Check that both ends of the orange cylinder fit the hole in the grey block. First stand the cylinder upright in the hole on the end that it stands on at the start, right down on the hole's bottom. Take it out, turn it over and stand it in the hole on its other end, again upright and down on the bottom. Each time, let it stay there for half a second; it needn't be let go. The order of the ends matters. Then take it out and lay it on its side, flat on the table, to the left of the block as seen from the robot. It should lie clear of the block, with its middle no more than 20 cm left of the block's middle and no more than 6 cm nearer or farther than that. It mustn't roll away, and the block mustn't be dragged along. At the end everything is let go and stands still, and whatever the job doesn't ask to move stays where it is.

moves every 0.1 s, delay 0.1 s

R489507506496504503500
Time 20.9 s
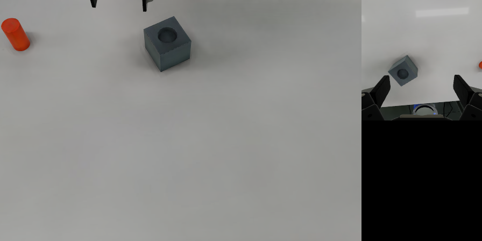C565 R474642368499600504400498507089e477580486

R479513512491508506500
R468519520488513509500
R461520529485515510500
R468515530487513509500
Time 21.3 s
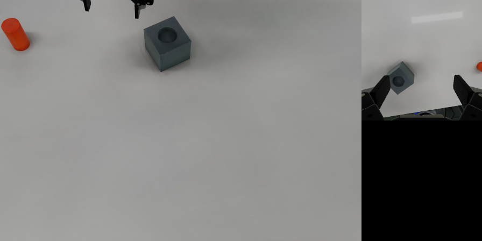C565 R468647369492600496402493517089e477578492

R468515533487513509500
R467517533486513510500
R471515528488511509500
R469518529487512509500
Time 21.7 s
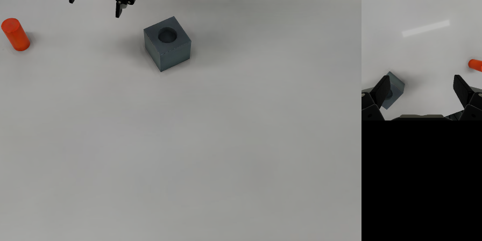C565 R459652376482597485405487530089e477576505

R467518529485513509500
R471515525487512508500
R470516528487512509500
R468516528486513510500
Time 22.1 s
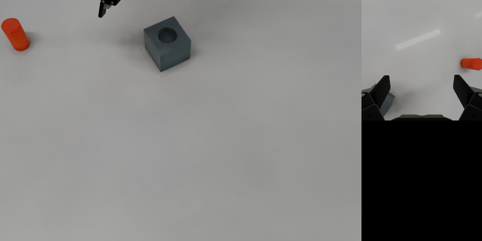C565 R450657381473593477411484543089e478576514

R473514524488512509500
R471516526487512509500
R469516527485513510500
R473513523487511509500
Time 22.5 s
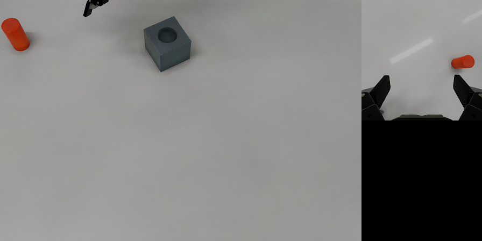C565 R440663387461587469419483555089e481577521

R471515526487512509500
R469515526486513509500
R473513522488511508500
R471515524487512509500
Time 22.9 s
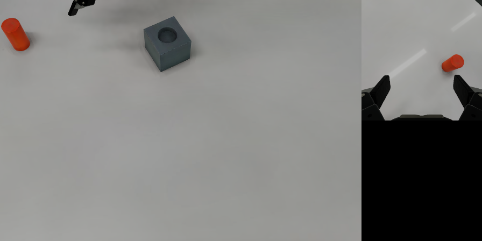C565 R431668393450579465428483567089e485578524

R469515524486513510500
R473513521488511509500
R472516521487512508500
R469517520486513509500
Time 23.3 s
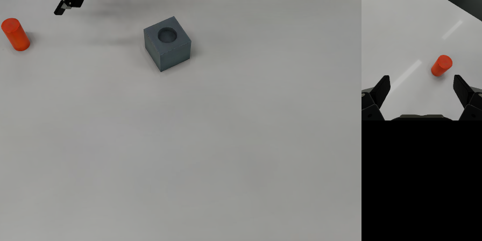C565 R423673399439570463438486577089e492578522

R473515516488511508500
R474518513488511508500
R476519508488510507500
R476520505489510506500
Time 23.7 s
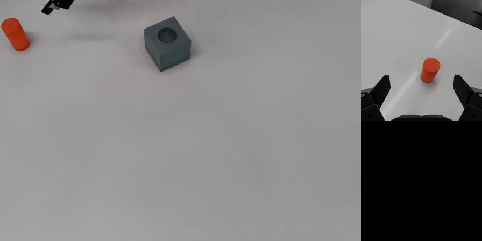C565 R415678404428558462448491585089e495578517

R480517502491508505500
R483515498493507504500
R485512494494506504500
R486510492494505504500
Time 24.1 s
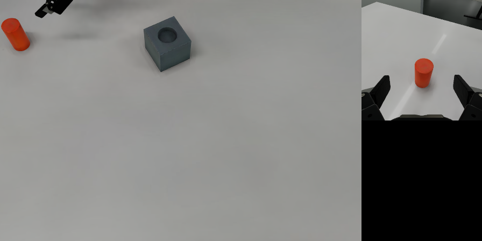C565 R411684406423552464456495589089e493578511

R487509490495504503500
R488508490495503503500
R488507490496503503500
R489507491496503503500
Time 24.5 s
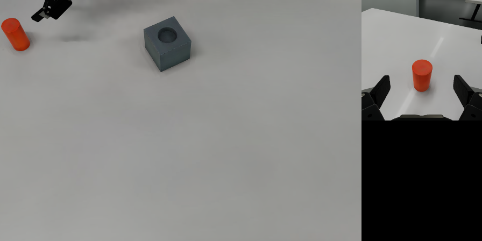C565 R408686405420549465459498591089e490577507

R489507491496503503500
R491505492497501502500
R493503492
R494501493
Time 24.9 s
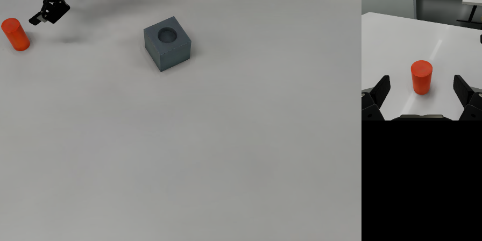C565 R407688405418547466461499592089e487577505

R495499494
R495498494
R495498495
R496499495
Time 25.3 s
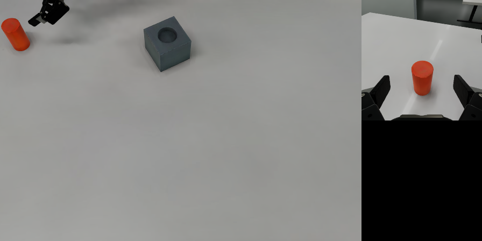C565 R406688404418546466461500592089e487577504

R497500497
R499501498
hold
hold
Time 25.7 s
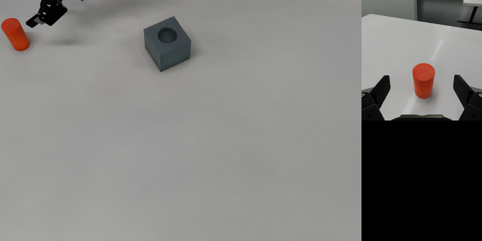C565 R405688403418545465461500592089e486577503

hold
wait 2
R494507498
R488516495
R481527492
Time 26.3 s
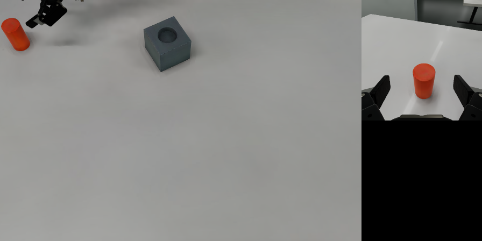C565 R404689403418544465461500592089e483577501

R477535489
R477537488
R479536488
R482530490
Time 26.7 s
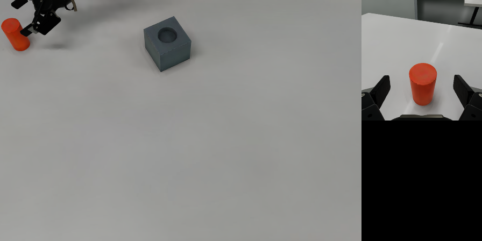C565 R398697401417544465461500592089e475578494

R485524491
R490515494501501498460
R494509497501501499460
R497504499501500499460
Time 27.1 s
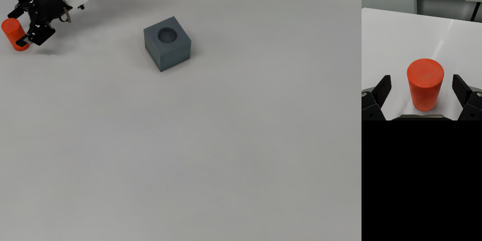C565 R395703399418545465461500592077e468580489

R499501501501500500460
R499500502501500500460
R499500502501500500460
R499500502501500500460
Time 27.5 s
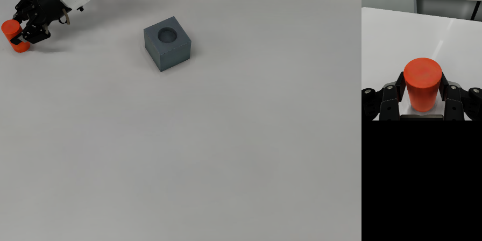C565 R395703399418545466462500592045e467580488

R500501501501500500460
R501501500501500500460
R502501500501499500460
R502501500
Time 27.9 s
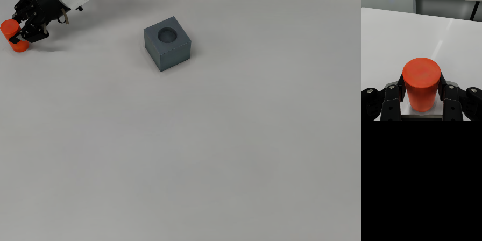C565 R394703399418545466462500592045e467580488

hold
hold
hold
R501488500
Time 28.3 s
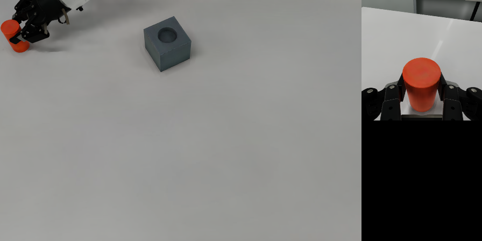C565 R394703399418545466461500592045e468580489

R501476501500501500490
R504457501499502501490
R507439502498505502490
R523430502498506504490
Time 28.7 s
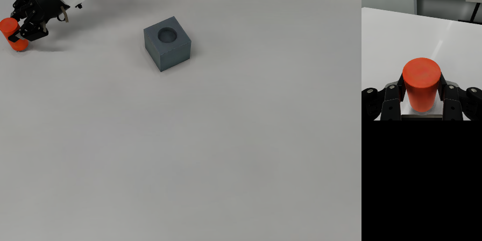C565 R395697398417545467462499593045e472579492

R537427502497506505490
R547441505498505505490
R550457509498505505490
R548470514499506505490
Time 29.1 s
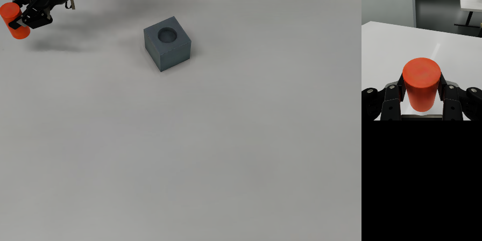C565 R407679394415542468465500594045e483577501

R532481515500506504490
R531488514500506504490
R533491513500506504490
R540493512500507504490
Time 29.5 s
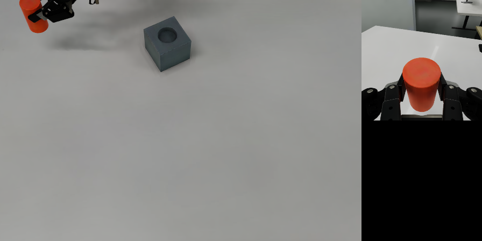C565 R418675395413540470468500595045e490577506

R531494511500506504490
R533494510499506504490
R534494509499506504490
R540495508499507504490
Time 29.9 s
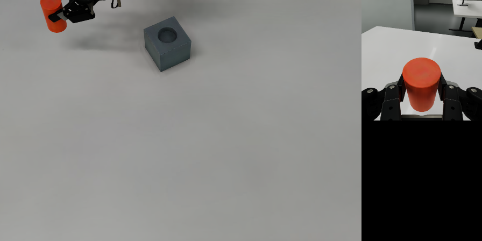C565 R430675395411537473470499595045e492577507

R532495506499506503490
R534497504498507502490
R535499503498508502490
R541500502498508502490
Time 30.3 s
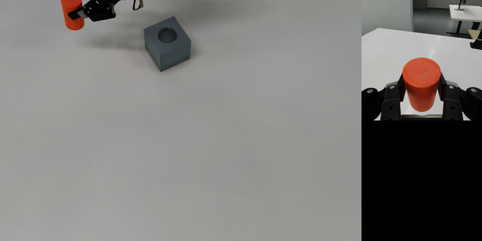C565 R441673396409534475472498596045e493578507

R533502502498507501490
R535503502498507500490
R536502503498508501490
R543501503498509501490
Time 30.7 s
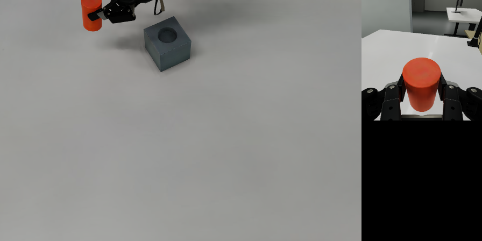C565 R452673395408531476475498597045e491578502

R535502503499508501490
R537504502499508500490
R538504503499508500490
R544504503499509500490
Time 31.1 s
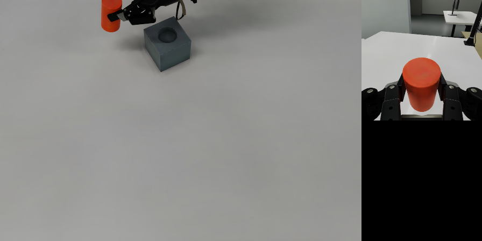C565 R463673394407529479477499597045e489579494

R535504504499508500490
R537504504499508500490
R539504504499509500490
R545503504499509501490
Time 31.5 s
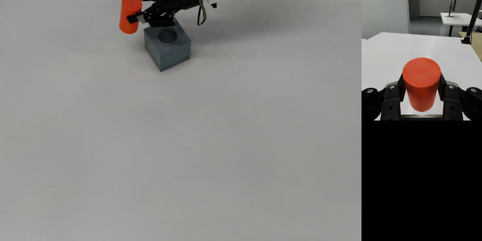C565 R474673394405527481480499598045e486581483

R536503503499508500490
R533505503499507500490
R529504503499507500490
R527501503499507500490
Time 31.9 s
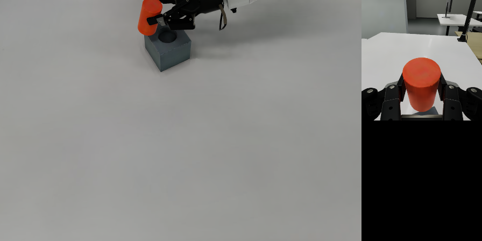C565 R485674394405526484483499599045e485586473

R526500503499507501490
R519499503499506501490
R514502503499506501490
R509504503499505500490
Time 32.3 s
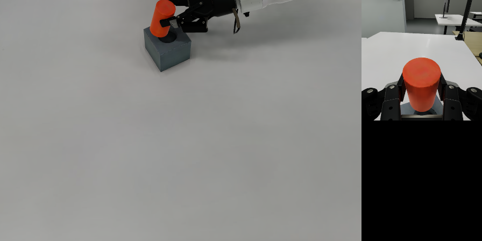C565 R491675393404525486485498599045e486589466

R507504503498505501490
R506504503498505501490
R507503504498504501490
R507503503498504501490e508507492
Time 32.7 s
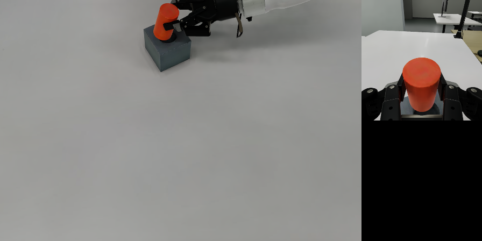C565 R493678393404526487486498599045e487592463

R506501503498504501490
R505498503498504501490
R504496504498504501490
R502494504498504501490
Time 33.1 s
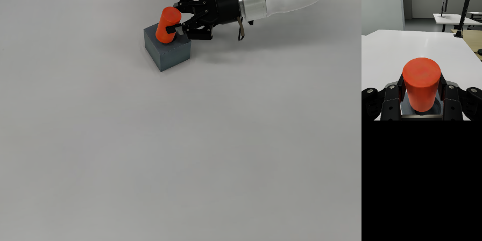C565 R494680393404525487487498599045e488593462

R502494505498504501490
R501494505498503501490
R502494505498503501490
R502495505499503500490
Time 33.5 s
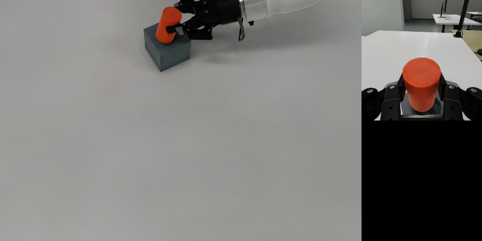C565 R494679393404524488487499599045e488593461

R502497504
R501499504
R500500503
R500501502
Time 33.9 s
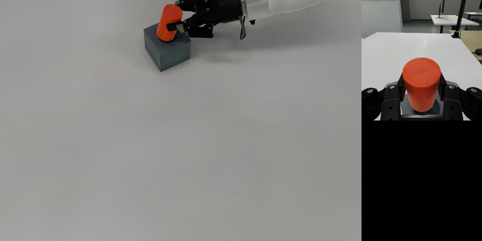C565 R495678394403524490489500599045e489593461

hold
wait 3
R501500503501500500490
R502500505503501500490
R502504505
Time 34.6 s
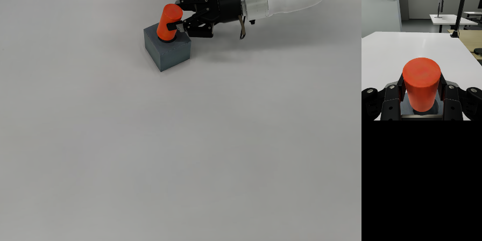C565 R495679395403524491490499600045e489594461

R502507503
R501510502
R501510502
R502509502
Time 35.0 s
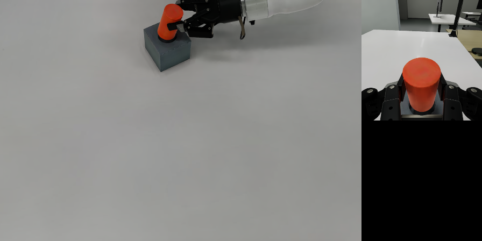C565 R495681396404525492491497600045e489594460

R503507502e507501501
R503506501500499498490e505496506
R502506500500499495490
R498508499501499490490
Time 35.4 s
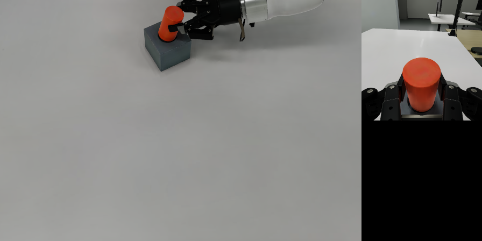C565 R496683397404526492491496600045e489595460

R494507498501499487490
R491503498500499488490
R489501499501498488490
R489502500501497488490
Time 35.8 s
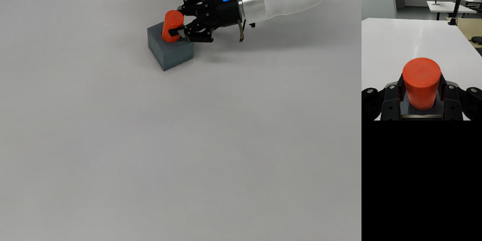C565 R496686396407537495493498600045e487592462

R489503501502496489490
R490503501501495493490
R491504502501495496490
R493503503501495498490
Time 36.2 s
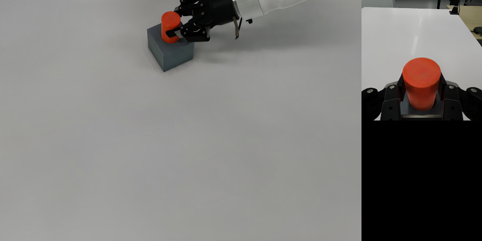C565 R495687395411545494493499600045e486589466

R494503503502496499490
R494503503502496499490
R494503503502497499490
R494503503502497499490
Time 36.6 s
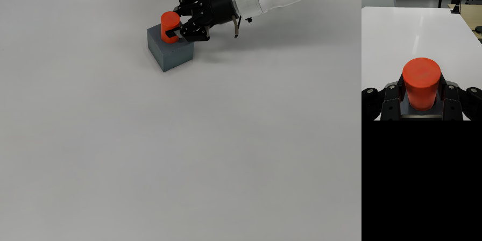C565 R494687395411545494493499600045e486588468

R494503503502497499490
R494503503502497499490
R495503503
R496503502
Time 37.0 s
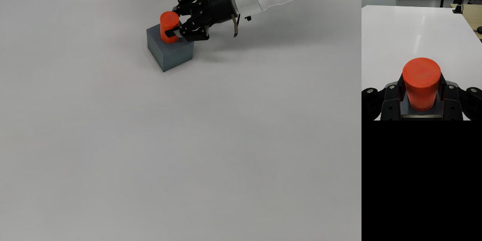C565 R494687396412546492490498599045e485588469

R497503502
R499503501
R500503501
R500503500
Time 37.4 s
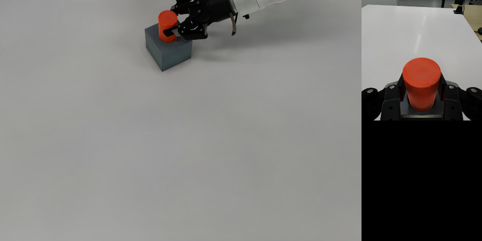C565 R493687396412546492489498599045e485587471

R500503500
R500503500
R500503500
R500503500
R500503500
R500503500
R500503500
R499481496
R498459492
R499450492
R501443491
R491452492498499493490
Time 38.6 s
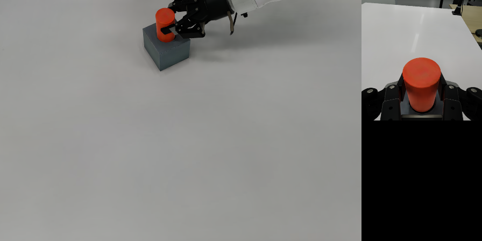C565 R491682395412548494491495599045e485585475

R479464494498499486490
R467472494499499480490
R457474496498499479490
R454474498498499479490
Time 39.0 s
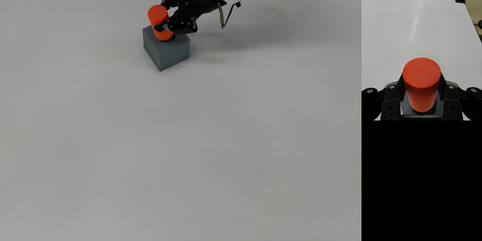C565 R485679393425566498491494599045e486580488

R454476500498498479490
R457480501498498478490
R458485501498498478490
R460491501499498478490
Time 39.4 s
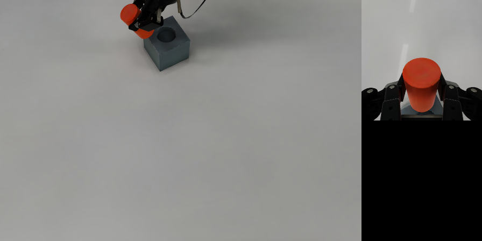C565 R471678392446584498491496600045e488577502

R462497500500498477490
R466504500501498477490
R469509499501498476490
R474516498501498476490
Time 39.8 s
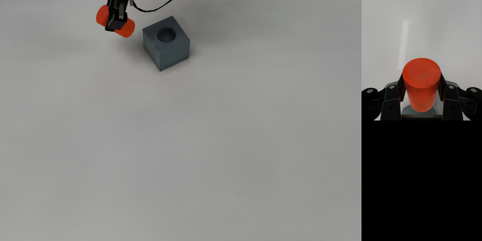C565 R459681392470595499491498600045e485577505

R478521496502498475490
R484528495502498475490
R488532494503497475490
R493534493503497475490
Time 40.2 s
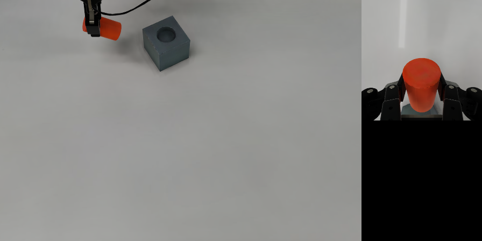C565 R451690393497600500492500600045e479577500

R496535491503497474490
R500534489503497474490
R502534488503497474490
R505533489503497474490
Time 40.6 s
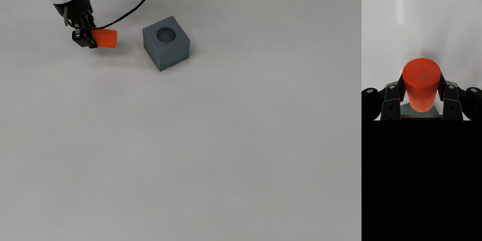C565 R449703394524597501492501600045e471579490

R507530489504496474490
R506518489503496481490
R506510489502496488490
R507504490502496494490
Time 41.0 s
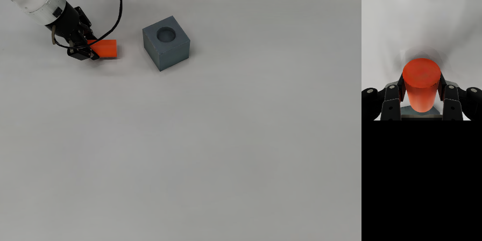C565 R449713393544590502493501600045e464583481

R508500491501496497490
R509501494502496498490
R509501494502496498530
R509501494502496498530
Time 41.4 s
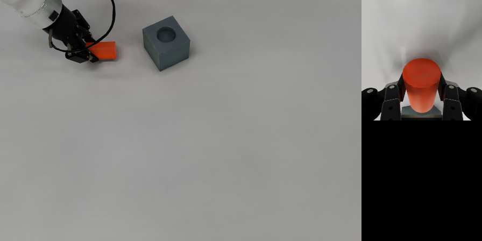C565 R449713393544590502493501600045e462584479

R509501494502496498530
R508500494501496498523
R507496494501497499514
R505494496501498500505
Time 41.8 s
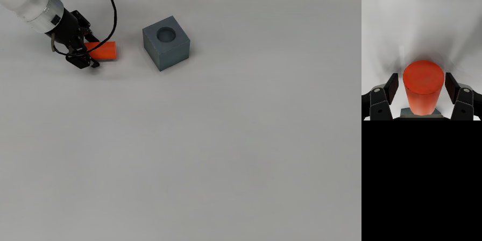C565 R450715392546589504491500600076e461585477

R502493498
R500495501
R498498503
R498499504
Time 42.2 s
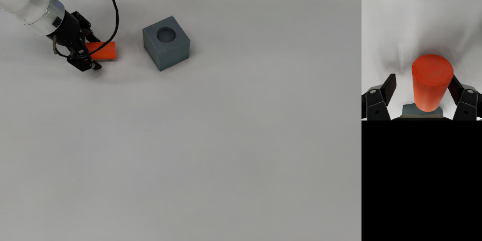C565 R452713390546588504489501599075e461585476

R498500504
R498500504
R498500504
R499498503499500509500
R501496503498500517500
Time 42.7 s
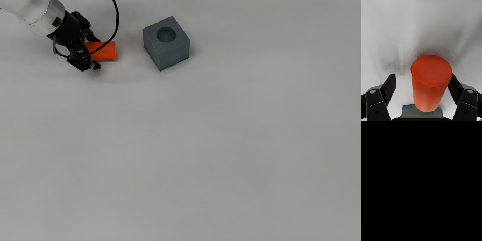C565 R451714391545589506489499599075e462585477

R505494502497501524500
R510493503495501528500
R512493505495501529500
R511494506494501529500
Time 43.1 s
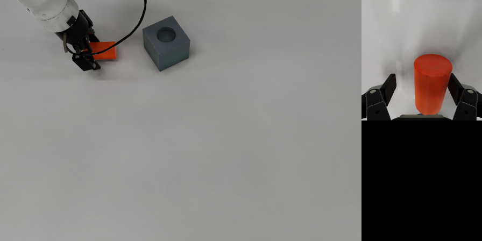C565 R451712390520598505490497599075e467582481

R509496507494501529500
R509499506494500528500
R509501506494500527500
R510503504494500527500
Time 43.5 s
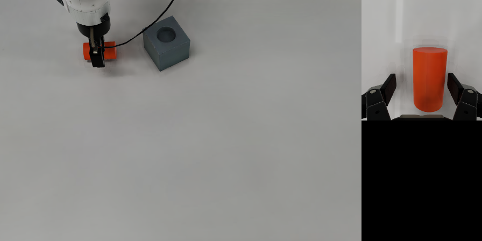C565 R453711391489599502491497600075e473580486

R510505503494500526500
R510506502494500526500
R510505502496500517500
R508505502498499508500
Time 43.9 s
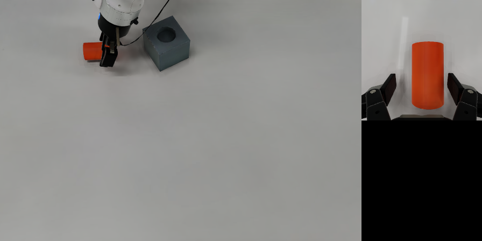C565 R454712391461592498493500600075e476579487

R506505501
R503505502
R504506502
R504506502
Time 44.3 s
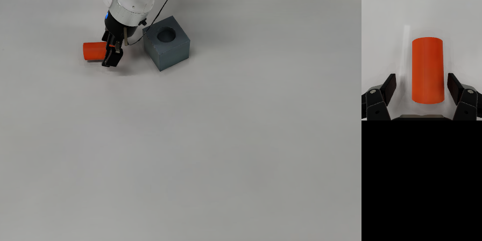C565 R454712391459591497493500600075e476580487

R504506502
R504505501
R504503500
R503502499
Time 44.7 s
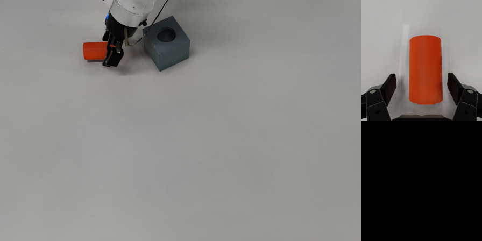C565 R455713392459591498493499600075e476580487

R502500498
hold
hold
hold
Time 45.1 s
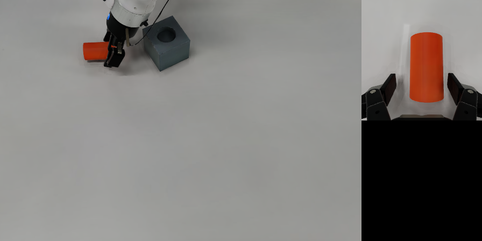C565 R455713392460591497492500600075e476580486

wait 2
R495500503500501500500
R492500506
R492500506500502500460
R493499505500501500460
R495498503500501500460
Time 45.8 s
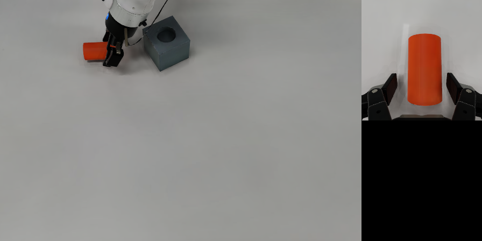C565 R454714392460592498493499600063e476580486

R496497502499501500460
R497497502499501500460
R497497502499501500460
R497497502500501500460
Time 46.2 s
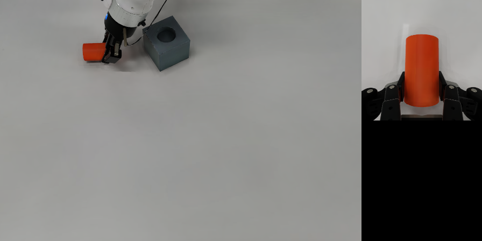C565 R454714392460592498493500600045e476580487

R498497502500500500460
R499497501
R500498501
hold
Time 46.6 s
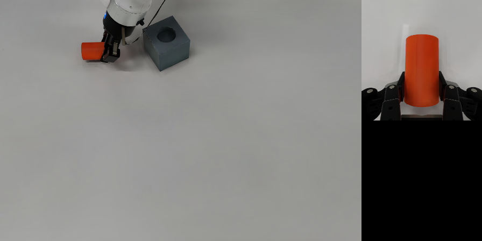C565 R453713393460591497493500600045e476579487

hold
R501490500500500498490
R501480500500500495490
R502471500501500488490
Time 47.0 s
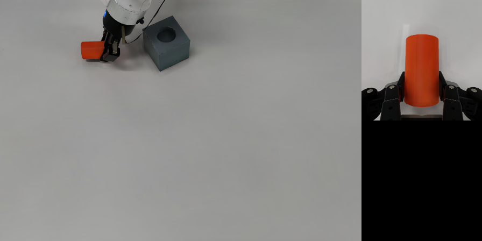C565 R454712393461592497493500600045e476579489

R502466501502500481490
R502464501502500477490
R502464501503500475490
R505465501504500475490
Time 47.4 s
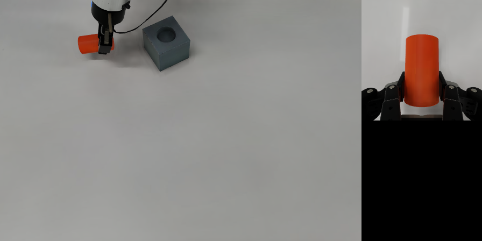C565 R454702393482598497493501600045e477577496

R508466500505499474490
R512467498505499473490
R515467497505499473490
R518468497505499472490
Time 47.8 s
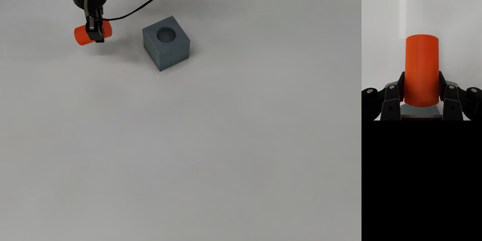C565 R455692394508600499493501600045e477577501

R520468496505499472490
R523470496505499472490
R525472495505499472490
R528477495505499471490
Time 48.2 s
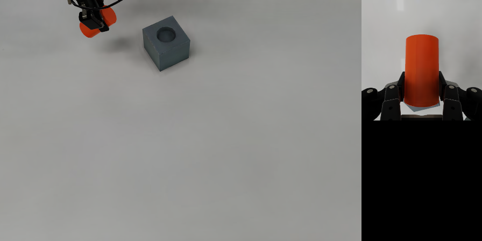C565 R461682396534594501492502600045e475577500

R529481494506498471490
R531486494506498471490
R532490494506498471490
R534494494506499471490
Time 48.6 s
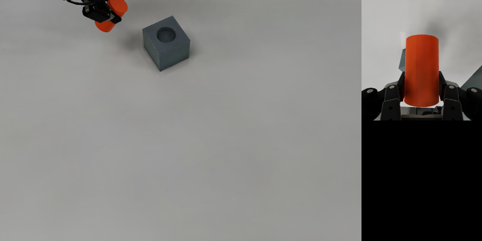C565 R470676396559581503491502600045e473577497

R534496494507499471490
R534497495507499471490
R533498495506498471490
R532498495506498471490
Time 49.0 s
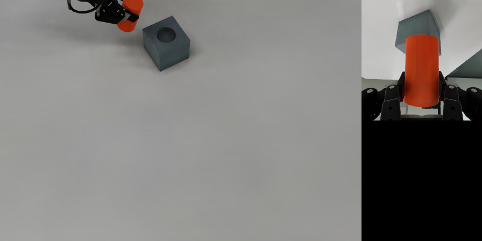C565 R481675397579561505491502600045e469579491

R532498495506498471490
R522499494506499479490
R519500494506499481490
R518500494505498482490
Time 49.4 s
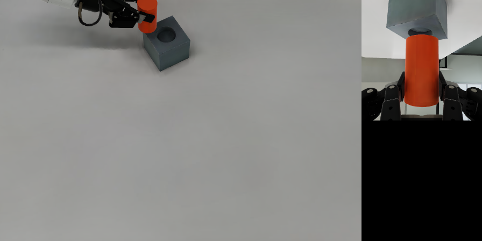C565 R489676397591542507491502600045e466581484

R518498495505498482490
R514500495505498485490
R510503495505498488490
R507505495504498491490
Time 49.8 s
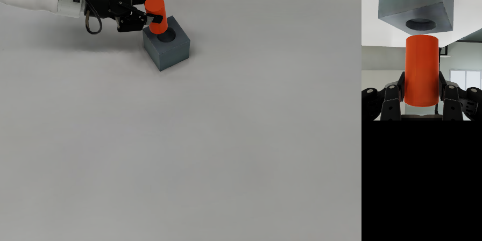C565 R493676397595529508491503600045e464583479

R506505494504498492490
R506505494504498492490
R506506494504498492490
R506506494505498492490
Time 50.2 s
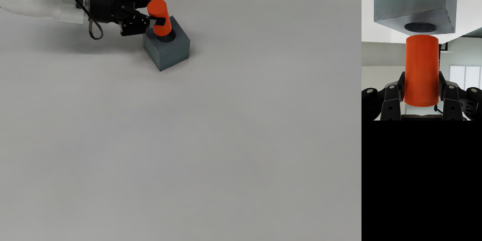C565 R495678397597525508491503600045e463585476

R504504494505498494490
R503502494504498495490
R502499494504498496490
R502497494504499496490
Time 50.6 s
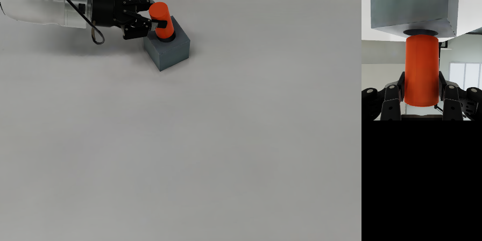C565 R495680397597522508491503600045e462586474

R502497494504499496490
R502497495504499496490
R501499495504499497490
R500500496504499498490
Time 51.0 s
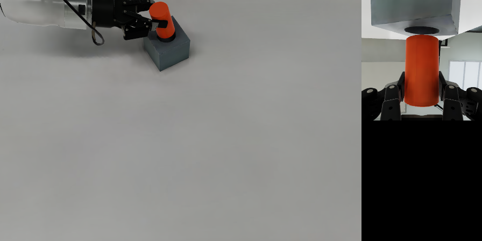C565 R496679397598520509490502600045e462587473

R500500497
hold
hold
hold
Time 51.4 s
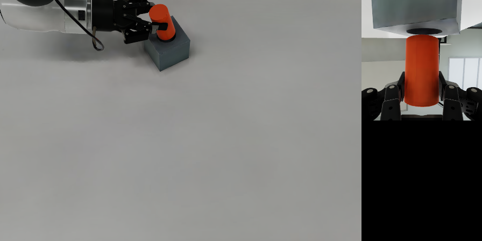C565 R496680396598518510490500599045e461588471

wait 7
R501502502
R501504503501500502490
R501508504
R501510505
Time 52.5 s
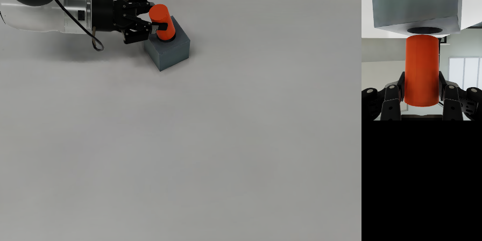C565 R496679395598518510490499599045e461588471

R500512505
R499514505
R498515505500500504490
R499517504500500507490
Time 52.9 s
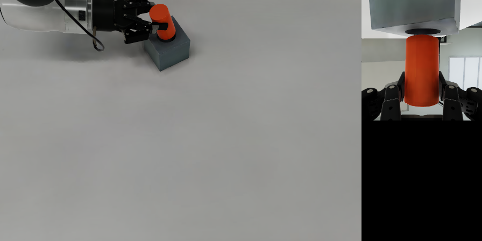C565 R496680396598518510490498600045e461588471

R501518504499499512490
R504518505498499515490
R505516506498498514490
R507514507498499515490
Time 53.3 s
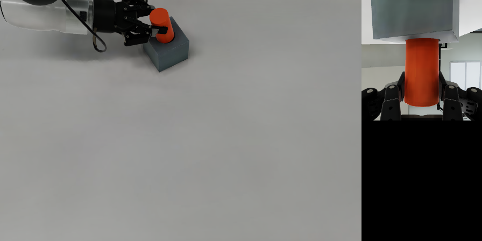C565 R496683395596526509491499600045e462587473

R506514508499499515490
R506514508499499515490
R505513508499499512490
R503512508499499508490
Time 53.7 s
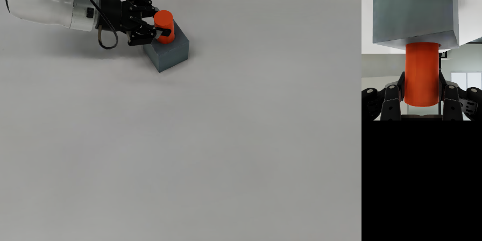C565 R498685395593536509491499600045e465585476

R501511508500499506490
R500511508500499504490
R500510507500498504490
R500509506500498504490
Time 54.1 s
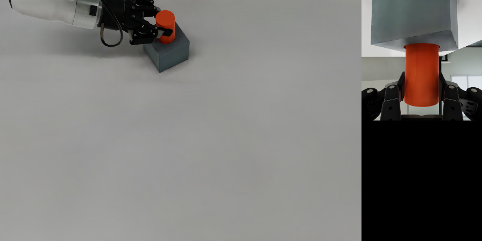C565 R498686396592538508491499600045e466584477

R500509506500498504490
R500509506500498504490
R500507505500498503490
R500506505
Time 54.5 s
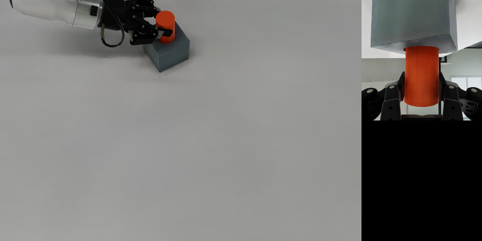C565 R498687396591540509490499600045e466584477

R500506505
R499505504
R499505503
R499505503
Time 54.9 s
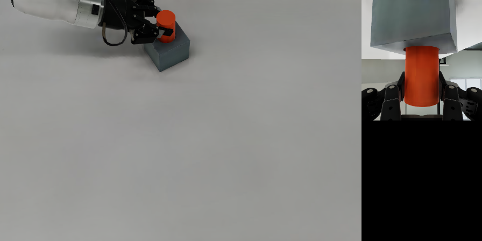C565 R498687397591541510490499599045e466584478

R499505502
R499505502
R499505502
R499505502
R499505502
R499505502
R499505502
R499505502
R502483496
R506461490
R506452490
R505446490
R513456493497499507490
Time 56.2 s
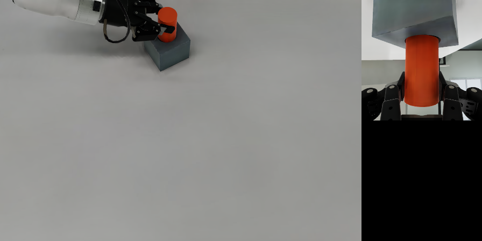C565 R500681396590543510490497599045e468582482

R523468495496498514490
R533479497494497520490
R540484499493497523490
R540488502492498524490
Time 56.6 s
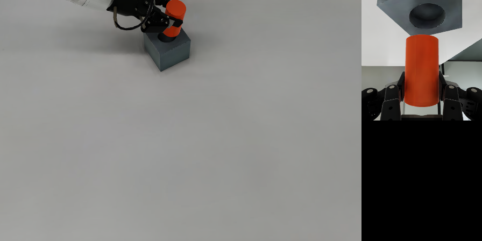C565 R506677395580559512486499599045e473579490

R538491503492499525490
R535494503492499525490
R535498503493499524490
R533503503493499524490
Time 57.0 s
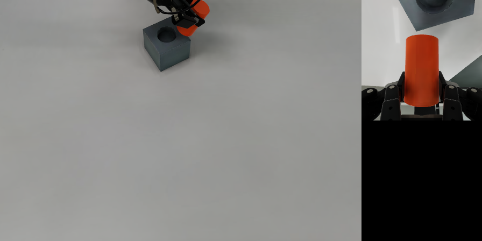C565 R518678396560580509483502598045e480577500

R532507502494499524490
R529512501494499524490
R528515500494498523490
R524520500494498523490
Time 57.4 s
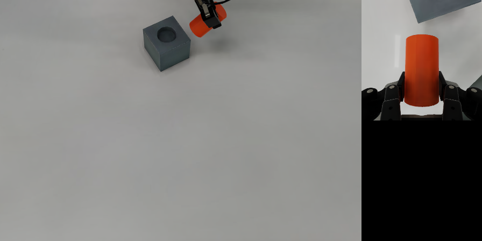C565 R526683397534594504479503598045e484577504

R521523499494499523490
R518527498495499523490
R516530496495499523490
R513533495496499522490
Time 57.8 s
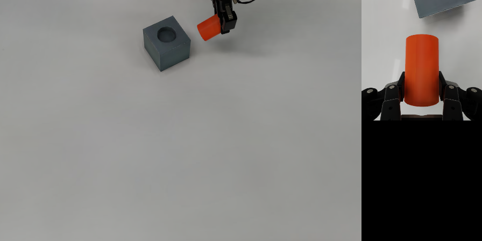C565 R530691399506600497474504596045e487577502

R512535494496499522490
R509536493496500522490
R509535491496500522490
R509534490496501521490
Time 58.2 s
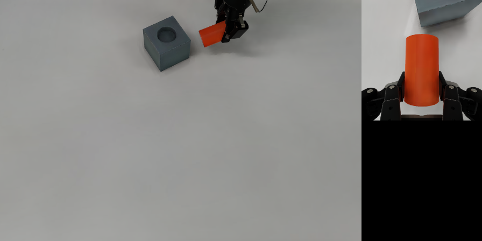C565 R530703400479597489469504595045e488579493

R508533490497501522490
R507526489500503515490
R507520489502504508490
R505511489503504503490
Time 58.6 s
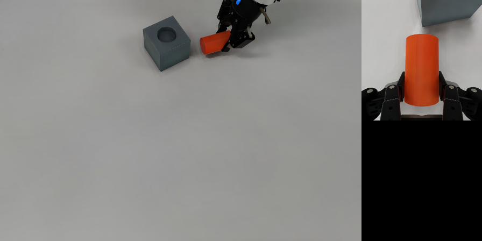C565 R532713400462591484466502594045e489582482

R502504489502504501490
R502499491502504501530
R501499493502504501530
R501499494503504501530
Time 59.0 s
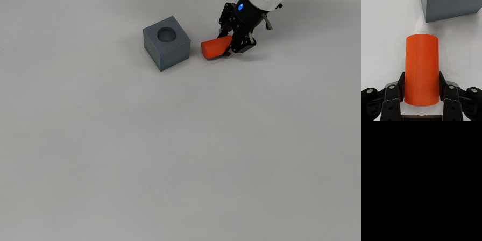C565 R532714399462591484466502594052e489584478

R501499494503504500522
R501498494503504500514
R502498494502503500505
R502499497502503500500
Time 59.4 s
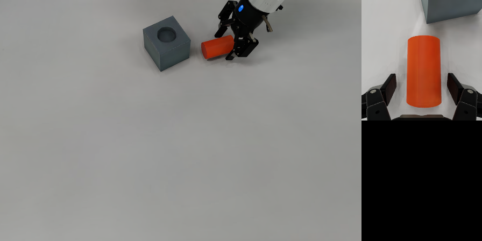C565 R532713397461591486468501595075e489584476

hold
hold
R501500503
R500499503
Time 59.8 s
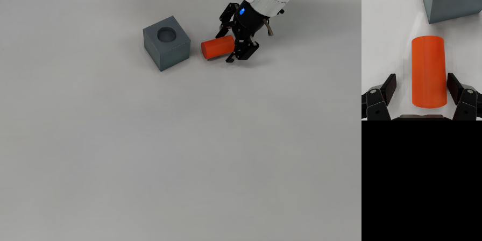C565 R532714396461591488470500595075e489585474

R500499502
R499499502
R501487502500499500514
R503476503500499500514
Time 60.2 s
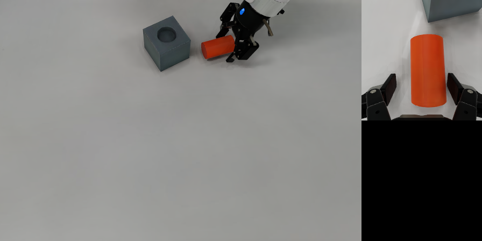C565 R533714397461591488470500596077e489585475

R505460503500499500512
R506448502
R505441502
R504440503499497501500
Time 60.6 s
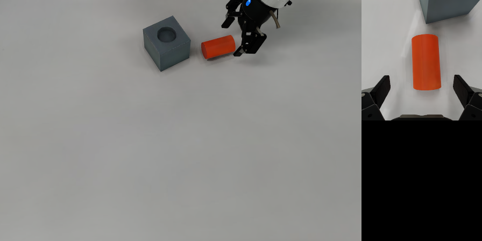C565 R536703398462592489472499596089e489583480

R500457502499497501500
R497474501
R495489500
R494497500
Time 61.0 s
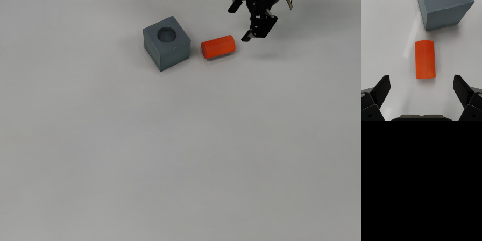C565 R538692398461591488471500596089e490580487

R494500499
R495500499
R496500500
R497500501
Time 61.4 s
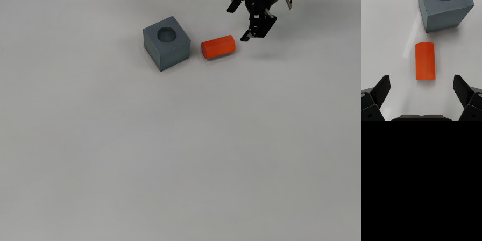C565 R537692398461591488470500595089e490580487

R499500502
R499500502
hold
hold
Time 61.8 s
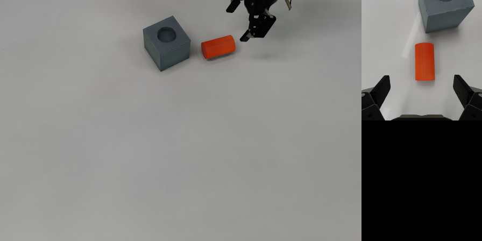C565 R537692398461591488469499595089e490580487

hold
hold
hold
hold
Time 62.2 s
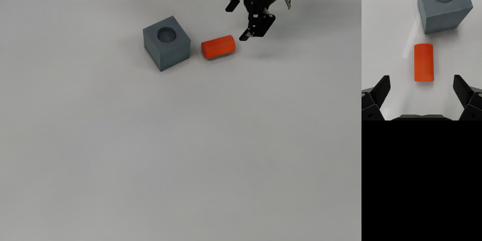C565 R536692399461591488469499595089e490580488

hold
hold
hold
hold
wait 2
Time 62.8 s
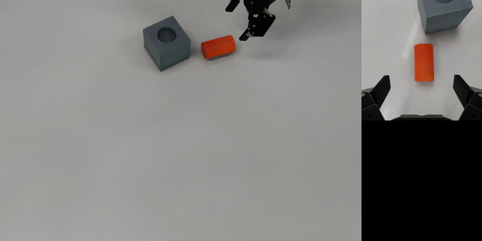C565 R536692398461591488469500595089e490580488

hold
hold
hold
hold
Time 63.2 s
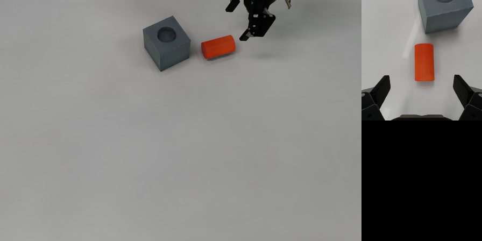C565 R536692398461591488469500595089e490580488

hold
hold
hold
hold
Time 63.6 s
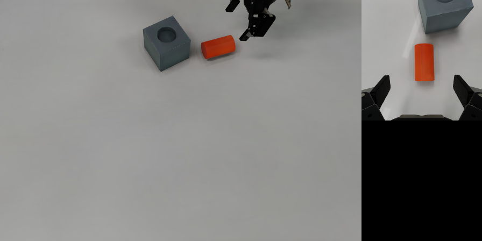C565 R536692398461591488469500595089e490580488

done
